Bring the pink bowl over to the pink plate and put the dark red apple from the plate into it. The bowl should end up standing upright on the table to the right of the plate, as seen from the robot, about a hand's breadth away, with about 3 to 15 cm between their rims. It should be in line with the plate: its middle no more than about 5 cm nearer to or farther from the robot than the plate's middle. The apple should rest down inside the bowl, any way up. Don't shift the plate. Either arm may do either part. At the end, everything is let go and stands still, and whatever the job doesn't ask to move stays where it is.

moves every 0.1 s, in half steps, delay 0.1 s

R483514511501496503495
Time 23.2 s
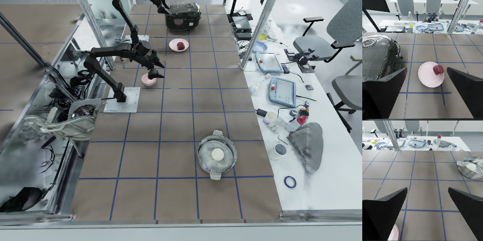C560 R475681448577564502503499400087 L475677633580561500501498400086

R466530524502492505495
R445546542503486510492
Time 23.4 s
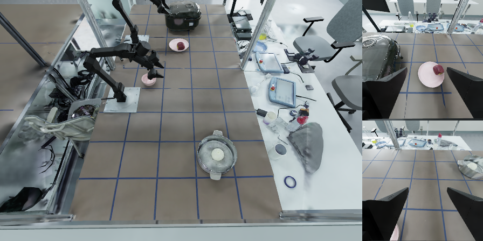C560 R473683449576565503505500400081 L475677633580561500502498400086

R429556549504484512494
R418566556506480513487
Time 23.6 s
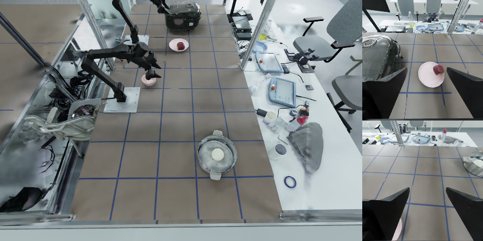C560 R469686452574566506508501400077 L475677633580561500502498400086

R415570559506480513494
R414574560505480515487
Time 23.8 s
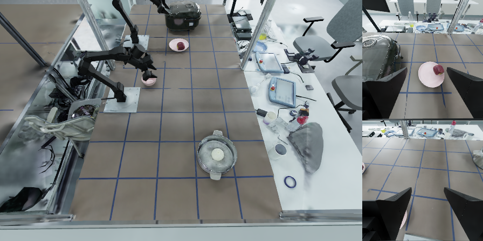C560 R458694459570570514517504401064 L475677633580561500502498400086

R414574560505480515500
R419582558505478515486
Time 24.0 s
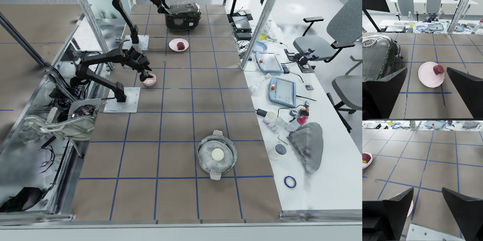C560 R449701465565574521523507403055 L475677633580561500502498400086

R423586553504478512495
R439588544504482512495
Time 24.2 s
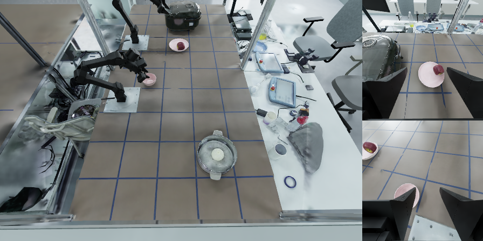C560 R441710471559576526531509405045 L475677633580561500502498400086

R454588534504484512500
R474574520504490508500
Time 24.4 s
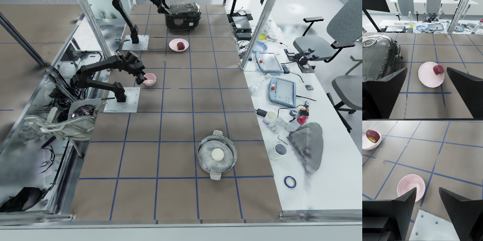C560 R435719475554579530535512407045 L475677633580561500502498400086

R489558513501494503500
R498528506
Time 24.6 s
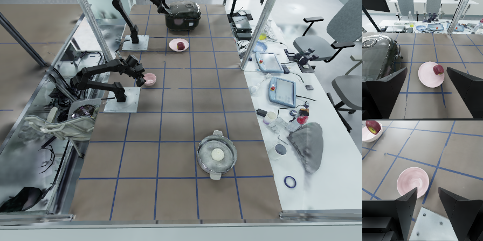C560 R432726476551579533539514409043 L475677633580561500502498400086

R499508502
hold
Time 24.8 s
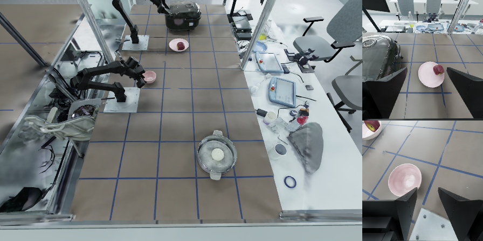C560 R432728477551579533539514409043 L475677633580561500502498400086

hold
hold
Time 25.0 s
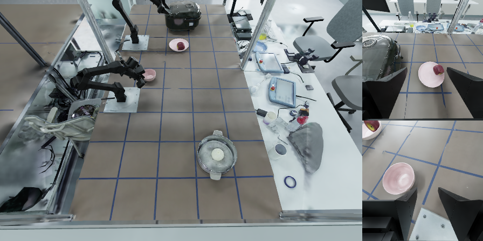C560 R432728477551580533539514409043 L475677633580561500502498400086

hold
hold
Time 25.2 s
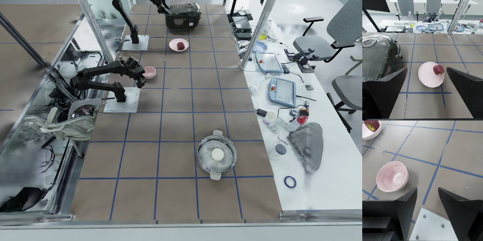C560 R432728477551579533539514409043 L475677633580561500502498400086

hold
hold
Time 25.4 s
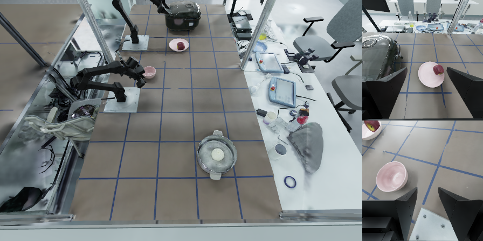C560 R432728477551579533539514409043 L475677633580561500502498400086

R502502518500494500500
R504504536500490500500
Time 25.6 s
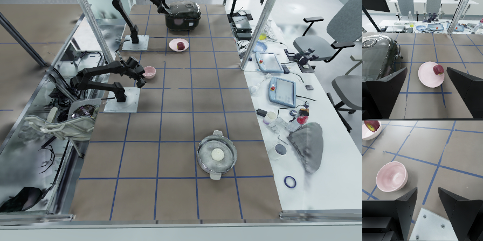C560 R432728477551579534539514409043 L475677633580561500502498400086

R509504557502484501500
R512506566502482501500
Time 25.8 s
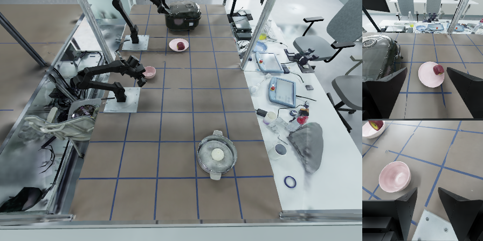C560 R433729481549579536543514411043 L475677633580561500502498400086

R516516574500478500500
R519524577500476500500
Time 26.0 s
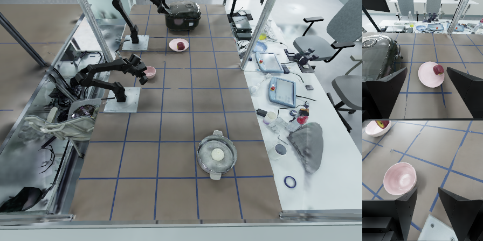C560 R434730488546580539549514414043 L475677633580561500502498400086

R525538566500484500500
R529548555500490500500
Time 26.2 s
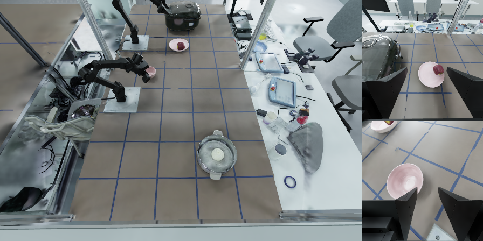C560 R436733496543580543555514418043 L475677633580561500502498400086

R530550541
R527546531
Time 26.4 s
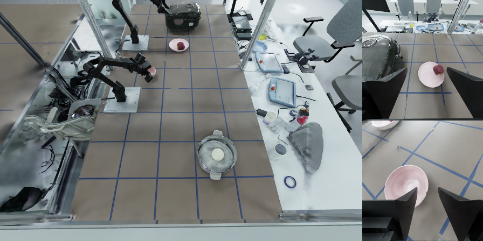C560 R439738501542580544557514419043 L475677633580561500502498400086

R518538519
R515528516
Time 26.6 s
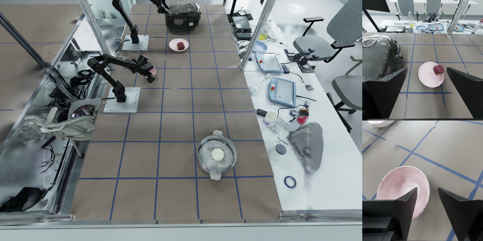C560 R442742503542580544558514419043 L475677633580561500502498400086

R507514509500500500460
R501504503500500500460
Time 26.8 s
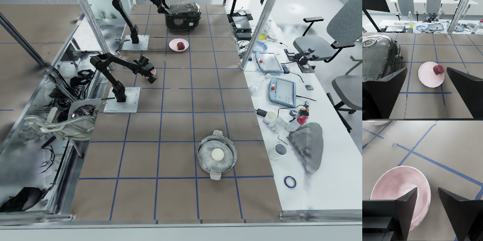C560 R443744505542580544558514419036 L475677633580561500502498400086

R500500500500500500471
R500500500500500500493
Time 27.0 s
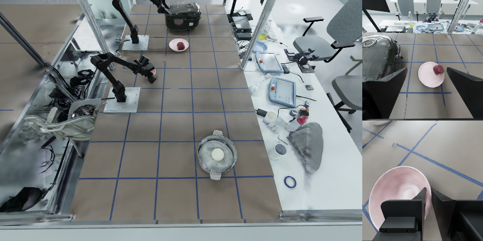C560 R443745505542580544558514420006 L475677633580561500502498400086

hold
hold
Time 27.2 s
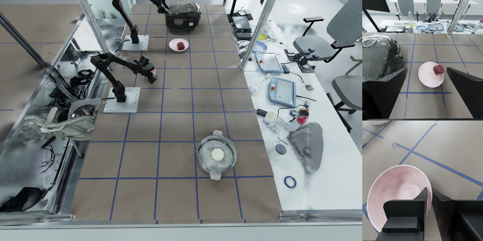C560 R443745505542580544558514420004 L475677633580561500502498400086

hold
R500484500
R500466500
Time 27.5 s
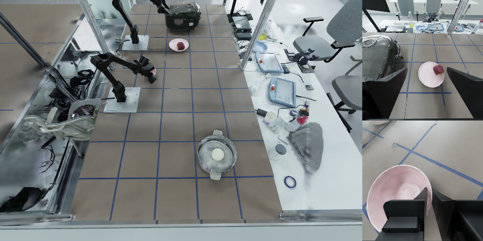C560 R443744505542580544558514420004 L475677633580561500502498400086

R500452500
R500450500
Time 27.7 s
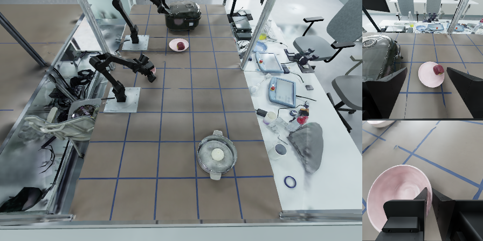C560 R443741505542580544558514420004 L475677633580561500502498400086

R502468501
R500488500
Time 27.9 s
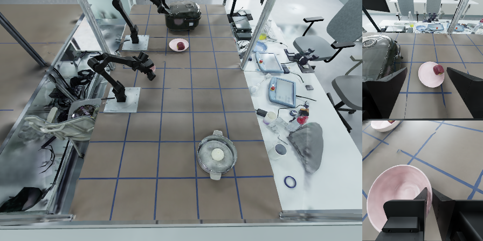C560 R443736505542580544558514420004 L475677633580561500502498400086

hold
hold
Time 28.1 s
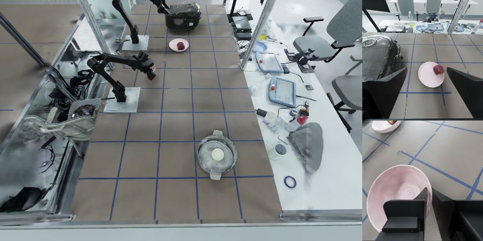C560 R443735505542580544558514420004 L475677633580561500502498400086

hold
R515496512
R530490522
R553482536500502500496
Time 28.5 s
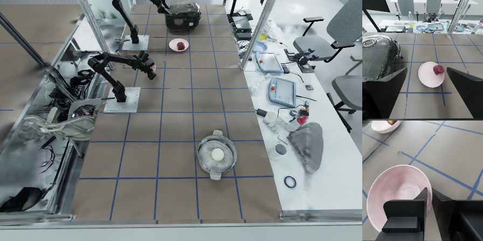C560 R445735506542580544557514419004 L475677633580561500502498400086

R564480547500504500496
R583480560
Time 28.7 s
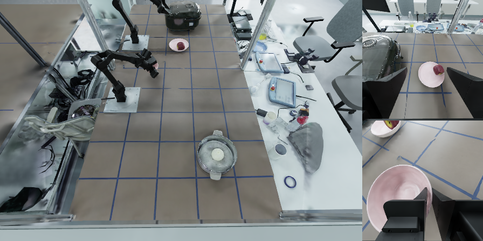C560 R450733510542580543557514419004 L475677633580561500502498400086

R595484566500504500496
R605486574501506498496
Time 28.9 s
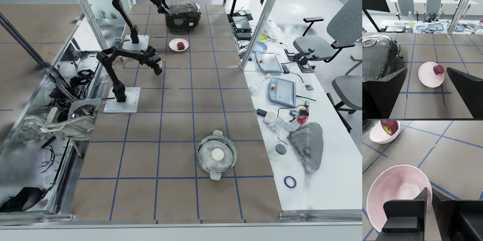C560 R459732516543580543556514418004 L475677633580561500502498400086

R609492575500506500496
R609496575500504500496
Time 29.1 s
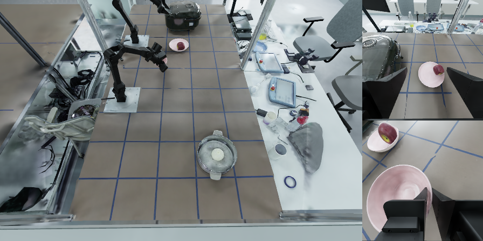C560 R470731524544580542554514417004 L475677633580561500502498400086

R610498574500504500496
R605504574500504500496
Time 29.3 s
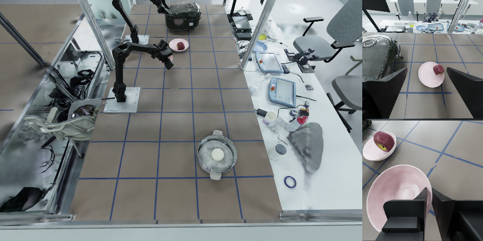C560 R481731531544580541553514416004 L475677633580561500502498400086

R603510573500504500496
R588524562
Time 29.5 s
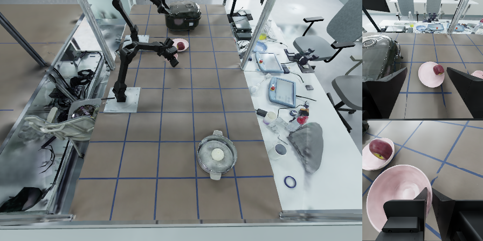C560 R491732539544580540552514416004 L475677633580561500502498400086

R573536552
R546544532
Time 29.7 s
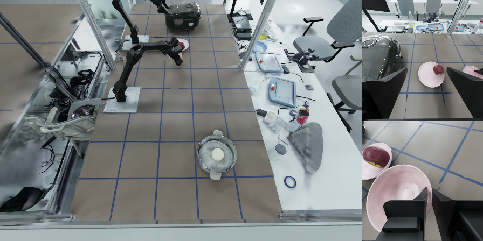C560 R500735545545580540551514415004 L475677633580561500502498400086

R524546517
R509538505
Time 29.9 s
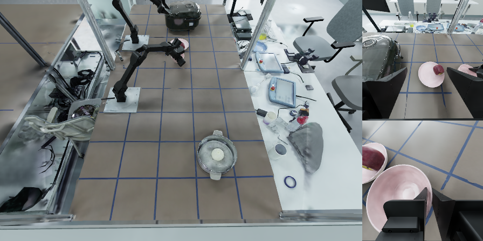C560 R503740548545580540551514415004 L475677633580561500502498400086

R504528501
R500514500
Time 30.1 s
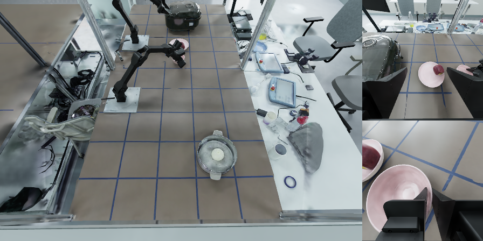C560 R504743548545580540551514415004 L475677633580561500502498400086

R500506500
hold
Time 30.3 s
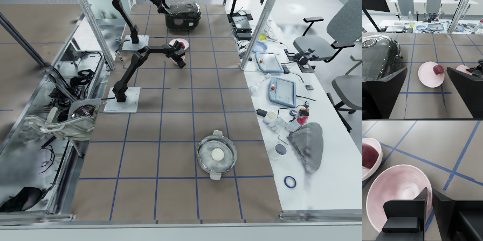C560 R504745548545580540551514415004 L475677633580561500502498400086

hold
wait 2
R500500500500502500535 L514516490504516506500
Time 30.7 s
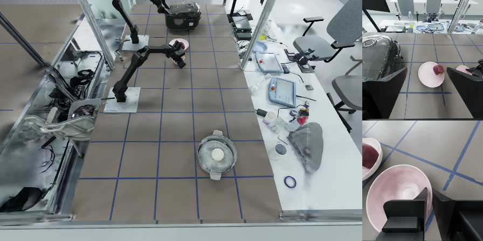C560 R504745548545580540551514415004 L475677633580561500502498400086

R500500500500502500535 L526534480509532510500
R500500500500500500529 L539550467512550515500
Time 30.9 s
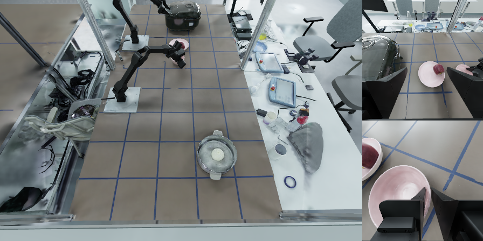C560 R504745548545580540551514415021 L477679632578562496495500400086

R500500500500500500507 L547558464513558517500
R491482490 L550562463514562520500
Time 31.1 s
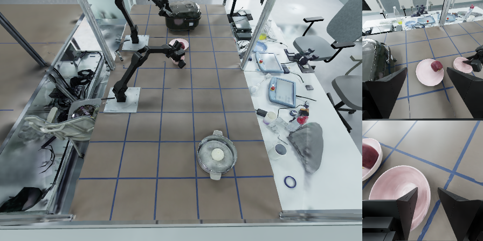C560 R504745548545580540551514415041 L481685629573567485477503403086

R479466482 L547564464514560520500
R462446469 L545566463515560518500
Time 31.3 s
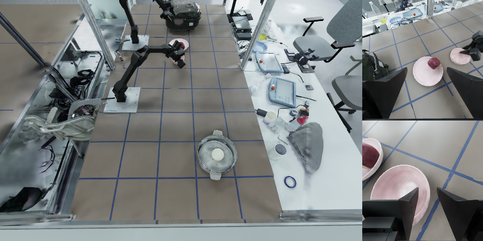C560 R503743547545580539551514415038 L486691625563573474457505410086

R453432460 L545568465515560518500
R434432442501496492500 L541570468516560521500
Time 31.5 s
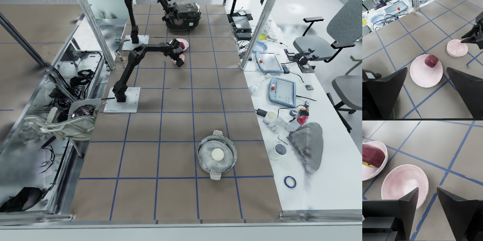C560 R499736544545580540551514415038 L491698622552578465439506421086

R422436434502490484500 L538572471516560521500
R414446426501486479500 L530574475515560518500
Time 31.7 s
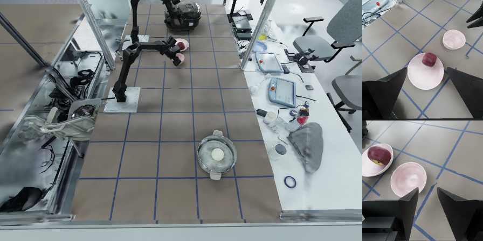C560 R492729538547578541552513416038 L495705618538583460423504436086

R412448426499486478500 L525576477515560518500
R419454430499488478500 L516568485510546514500
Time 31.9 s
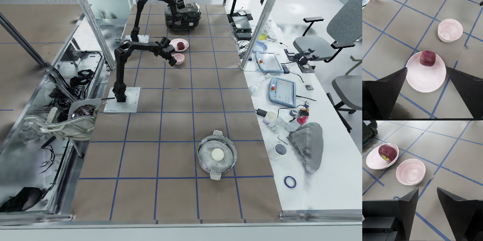C560 R484723530551574544558509419038 L498713616523587458411501454086

R426456439500490481500 L510554491507530509500
R442466454501492485500 L503530499502512505500
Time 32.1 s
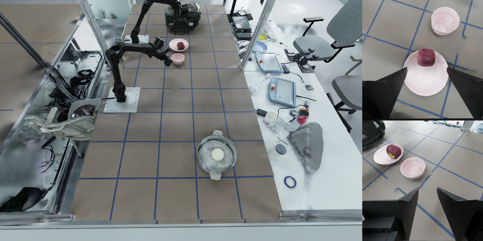C560 R476718524554570546561505421038 L499720614513590457405498468086

R456476463500494489500 L500510500
R477486481500496494500
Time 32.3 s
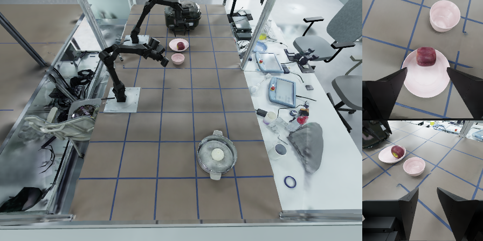C560 R470714519556568548564502423038 L499722614510590458404497471086

R494494494
hold
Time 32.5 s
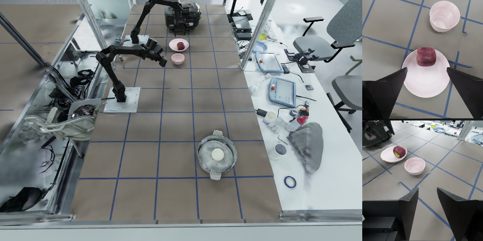C560 R469713518557566549565501424038 L499722614510590458404497471086

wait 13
L500518489501496498500
L499536478502492501500
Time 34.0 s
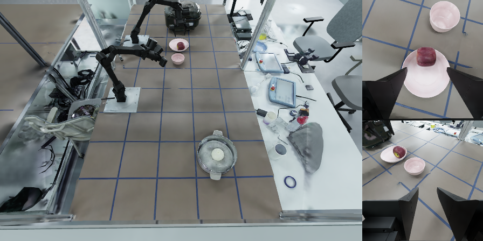C560 R469713518557566549564501424038 L499722614510590458404497471086

L503556469502492501500
L509564469500492500500
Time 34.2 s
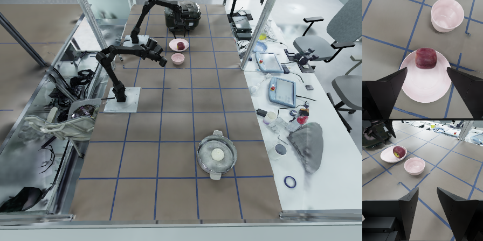C560 R469713518557566549564501424038 L499727611511590458405497468086

L510564472
L510558474
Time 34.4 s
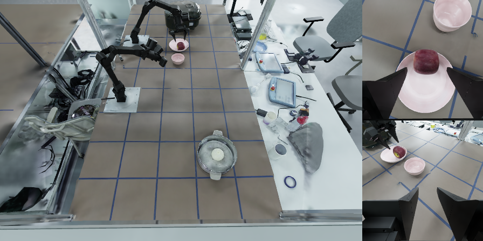C560 R469713518557566549564501424038 L500733608512590459406497466086

L507544481
L504536484
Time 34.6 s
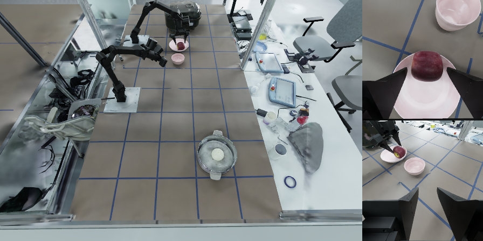C560 R469713518557566549564501424038 L501739606513590459406497466086

L503516492501500498467
L501506498500500500467
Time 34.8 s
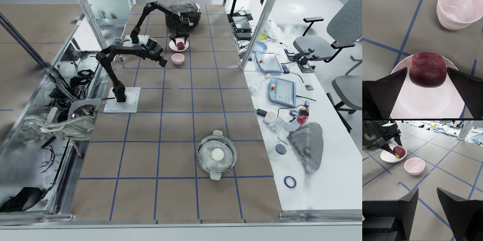C560 R469713518557566549564501424038 L501741605513590459406497466086

L502500501500500500480
L500500500502500501490
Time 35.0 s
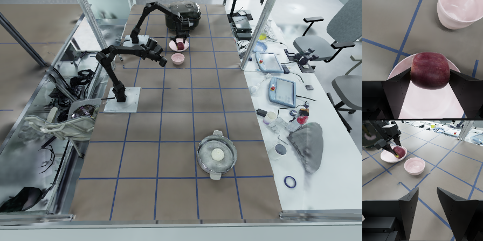C560 R469713518557566549565501424038 L501742604513590459406498466063

L500502500502500501491
L500500500500500500491
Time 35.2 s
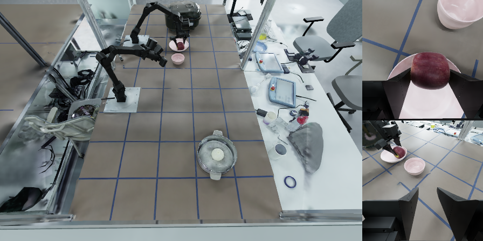C560 R469713518557566549565501424038 L501742604513590459406497466063

L500486500
L500474500
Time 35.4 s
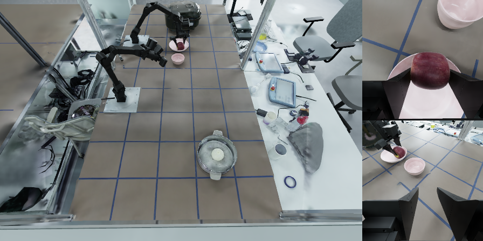C560 R469713518557566549565501424038 L501742604512590459406497466063

L501454498
L502442501
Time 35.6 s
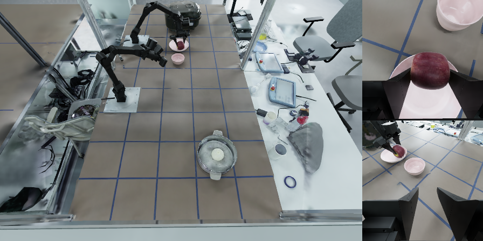C560 R469713518557566549565501424038 L501739604512590459406497466063

L500446500
L500454500
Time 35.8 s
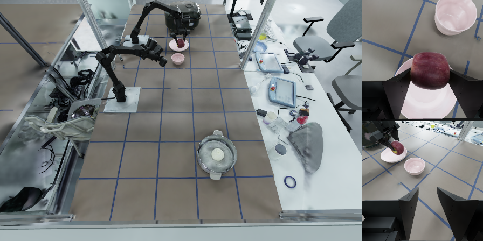C560 R469713518557566549565501424038 L502733604513590459406497466063

L498474499
L498490499
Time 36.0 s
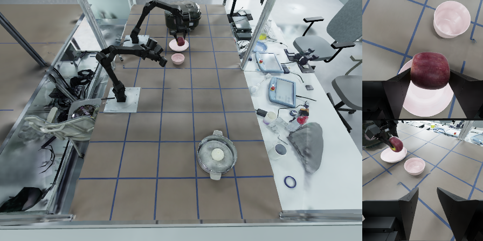C560 R469713518557566549565501424038 L502729604513590459406497466063

hold
hold
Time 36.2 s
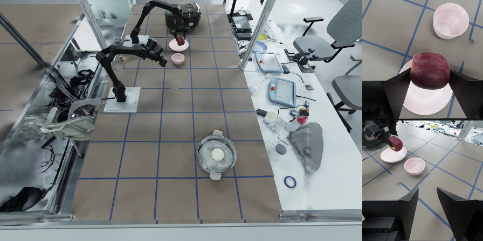C560 R469713518557566549565501424038 L502728604513590459406497466063

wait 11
L497490478
L495480454
L491472420
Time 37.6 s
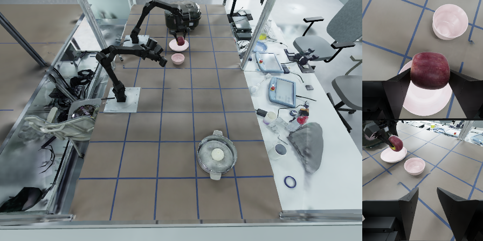C560 R469713518557566549565501424038 L501727602512590459406497466063

L487466402497500497490
L485476384
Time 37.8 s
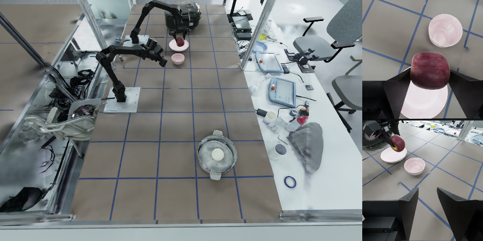C560 R469713518557566549565501424038 L500724593512590459406497466062

L483486377496498499490
L485494382
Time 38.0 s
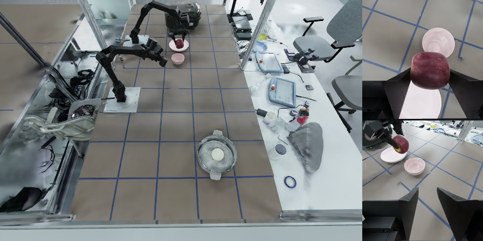C560 R469713518557566549565501424038 L499722581513590458406498466062

L486502391496498499490
L489508417
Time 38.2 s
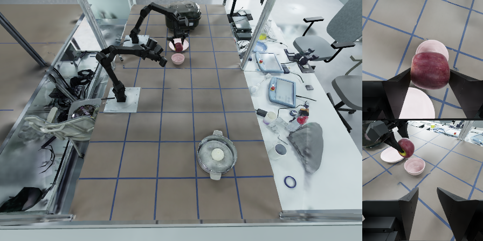C560 R469713518557566549565501424038 L497722569514590458406498465062

L493506438
L498502470
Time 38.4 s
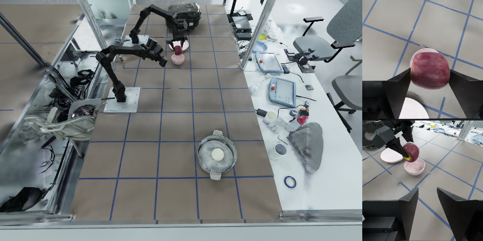C560 R469713518557566549565501424038 L496723561514589457406498465062

L500500489
hold
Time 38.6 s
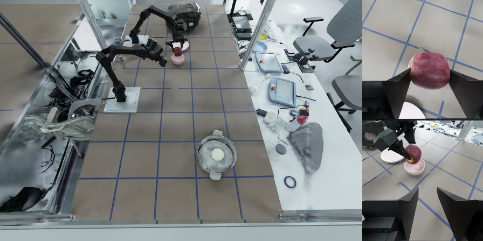C560 R469713518557566549565501424038 L496723559514589457406498465062

hold
hold
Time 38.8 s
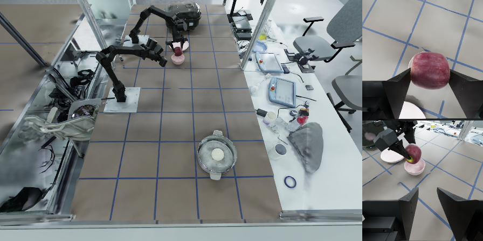C560 R469713518557566549565501424038 L496723559515589457407498465062

hold
L499520502
L498540499
L500560500
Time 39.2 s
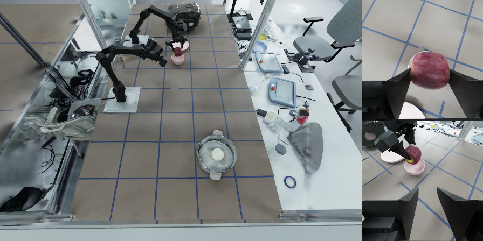C560 R469713518557566549565501424038 L496726559515589457407498465062

L500566500
L500556500
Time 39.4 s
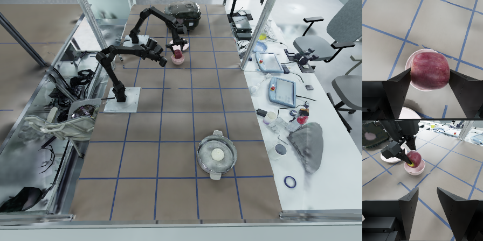C560 R469713518557566549565501424038 L496730559515589457407498465062

L500546500
L500530500
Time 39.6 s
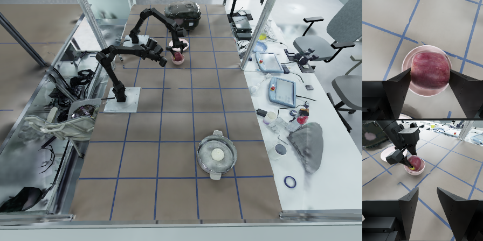C560 R469713518557566549565501424038 L495737559515589457407498465062

L500524500
L499514502
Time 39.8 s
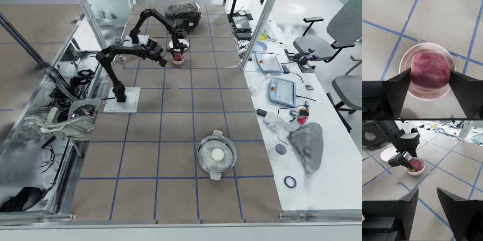C560 R469713518557566549565501424038 L495740559515589457407498465062

L499506502
hold
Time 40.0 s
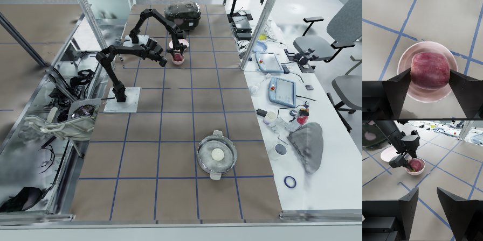C560 R469713518557566549565501424038 L495741559515589457407498465062

hold
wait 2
L498500499500500500517
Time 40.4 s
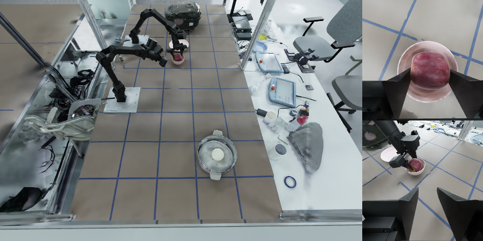C560 R469713518557566549565501424038 L495741559515589457407498465062

L500500500500500500517
L500498500500500500512
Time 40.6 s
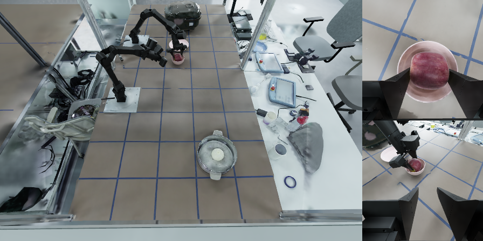C560 R469713518557566549565501424038 L495741559515589457407498465074

L500500500
hold
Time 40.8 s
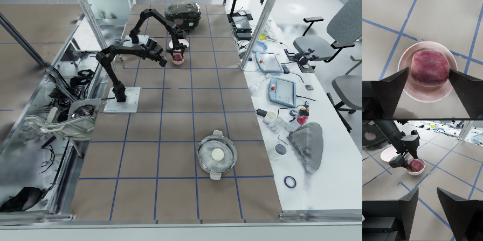C560 R469713518557566549565501424038 L495741559515589457407498465078

hold
hold
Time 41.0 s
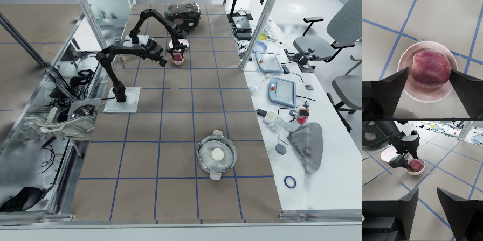C560 R469713518557566549565501424038 L495741559515589457407498465078

L497484508
L494468517
L489444526
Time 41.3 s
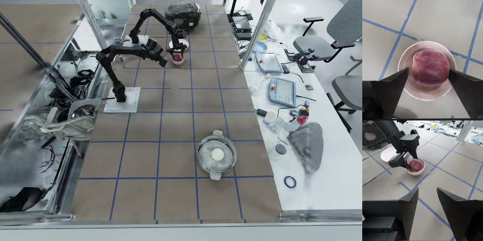C560 R469713518557566549565501424038 L495740560515589457407498464078

L486430533
L476418536
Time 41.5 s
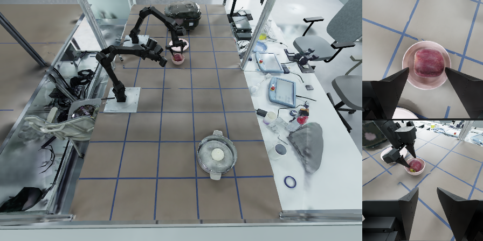C560 R469713518557566549565501424038 L494734563515589458407498464078

L469418538
L462424533
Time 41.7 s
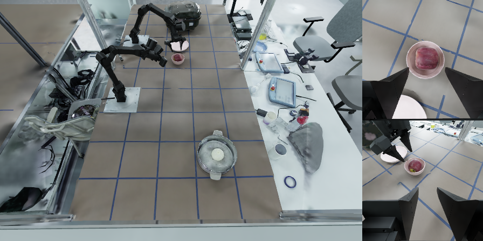C560 R469713518557566549565501424038 L492725567515589458407498464078

L459428530
L466446524
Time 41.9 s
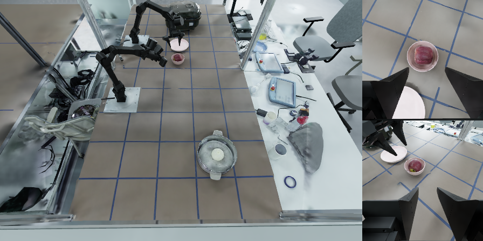C560 R469713518557566549565501424038 L488717570515589457407499464078

L472458518
L486480510
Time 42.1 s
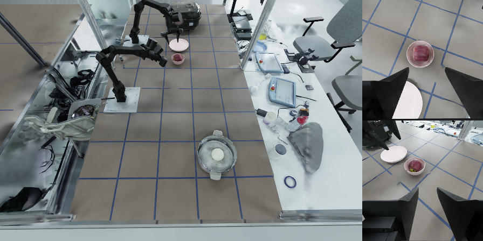C560 R469713518557566549565501424038 L485712572515589457407498464078

L495492502
hold
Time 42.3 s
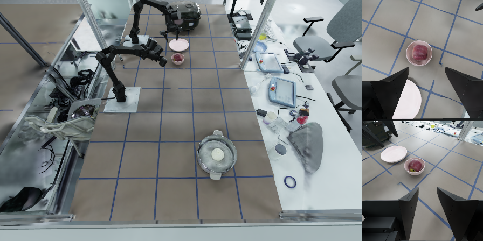C560 R469713518557566549565501424038 L484710573515589457407499464078

hold
hold
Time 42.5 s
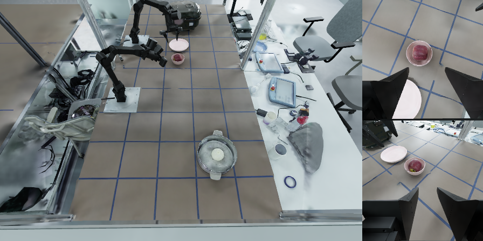C560 R469713518557566549565501424038 L484710573515589457407499464078

hold
hold
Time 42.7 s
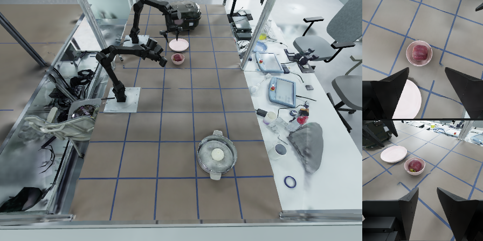C560 R469713518557566549565501424038 L484710572515589457407499464078

hold
hold
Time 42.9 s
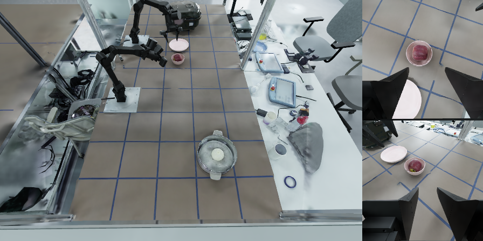C560 R469713518557566549565501424038 L484710572515589457407498464078

hold
hold
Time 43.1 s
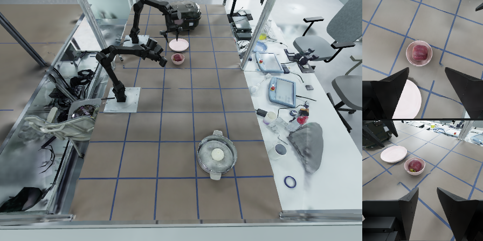C560 R469713518557566549565501424038 L484710572515589457407498464078

hold
hold
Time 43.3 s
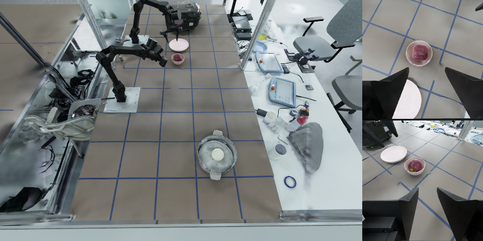C560 R469713518557566549565501424038 L484710572515589457407498464078

hold
hold
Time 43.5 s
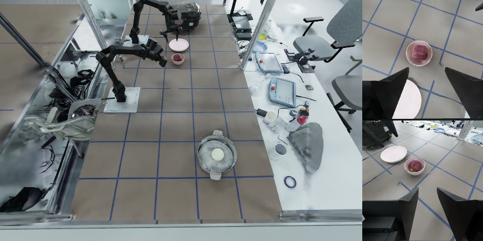C560 R469713518557566549565501424038 L484710572515589457407498464078

done
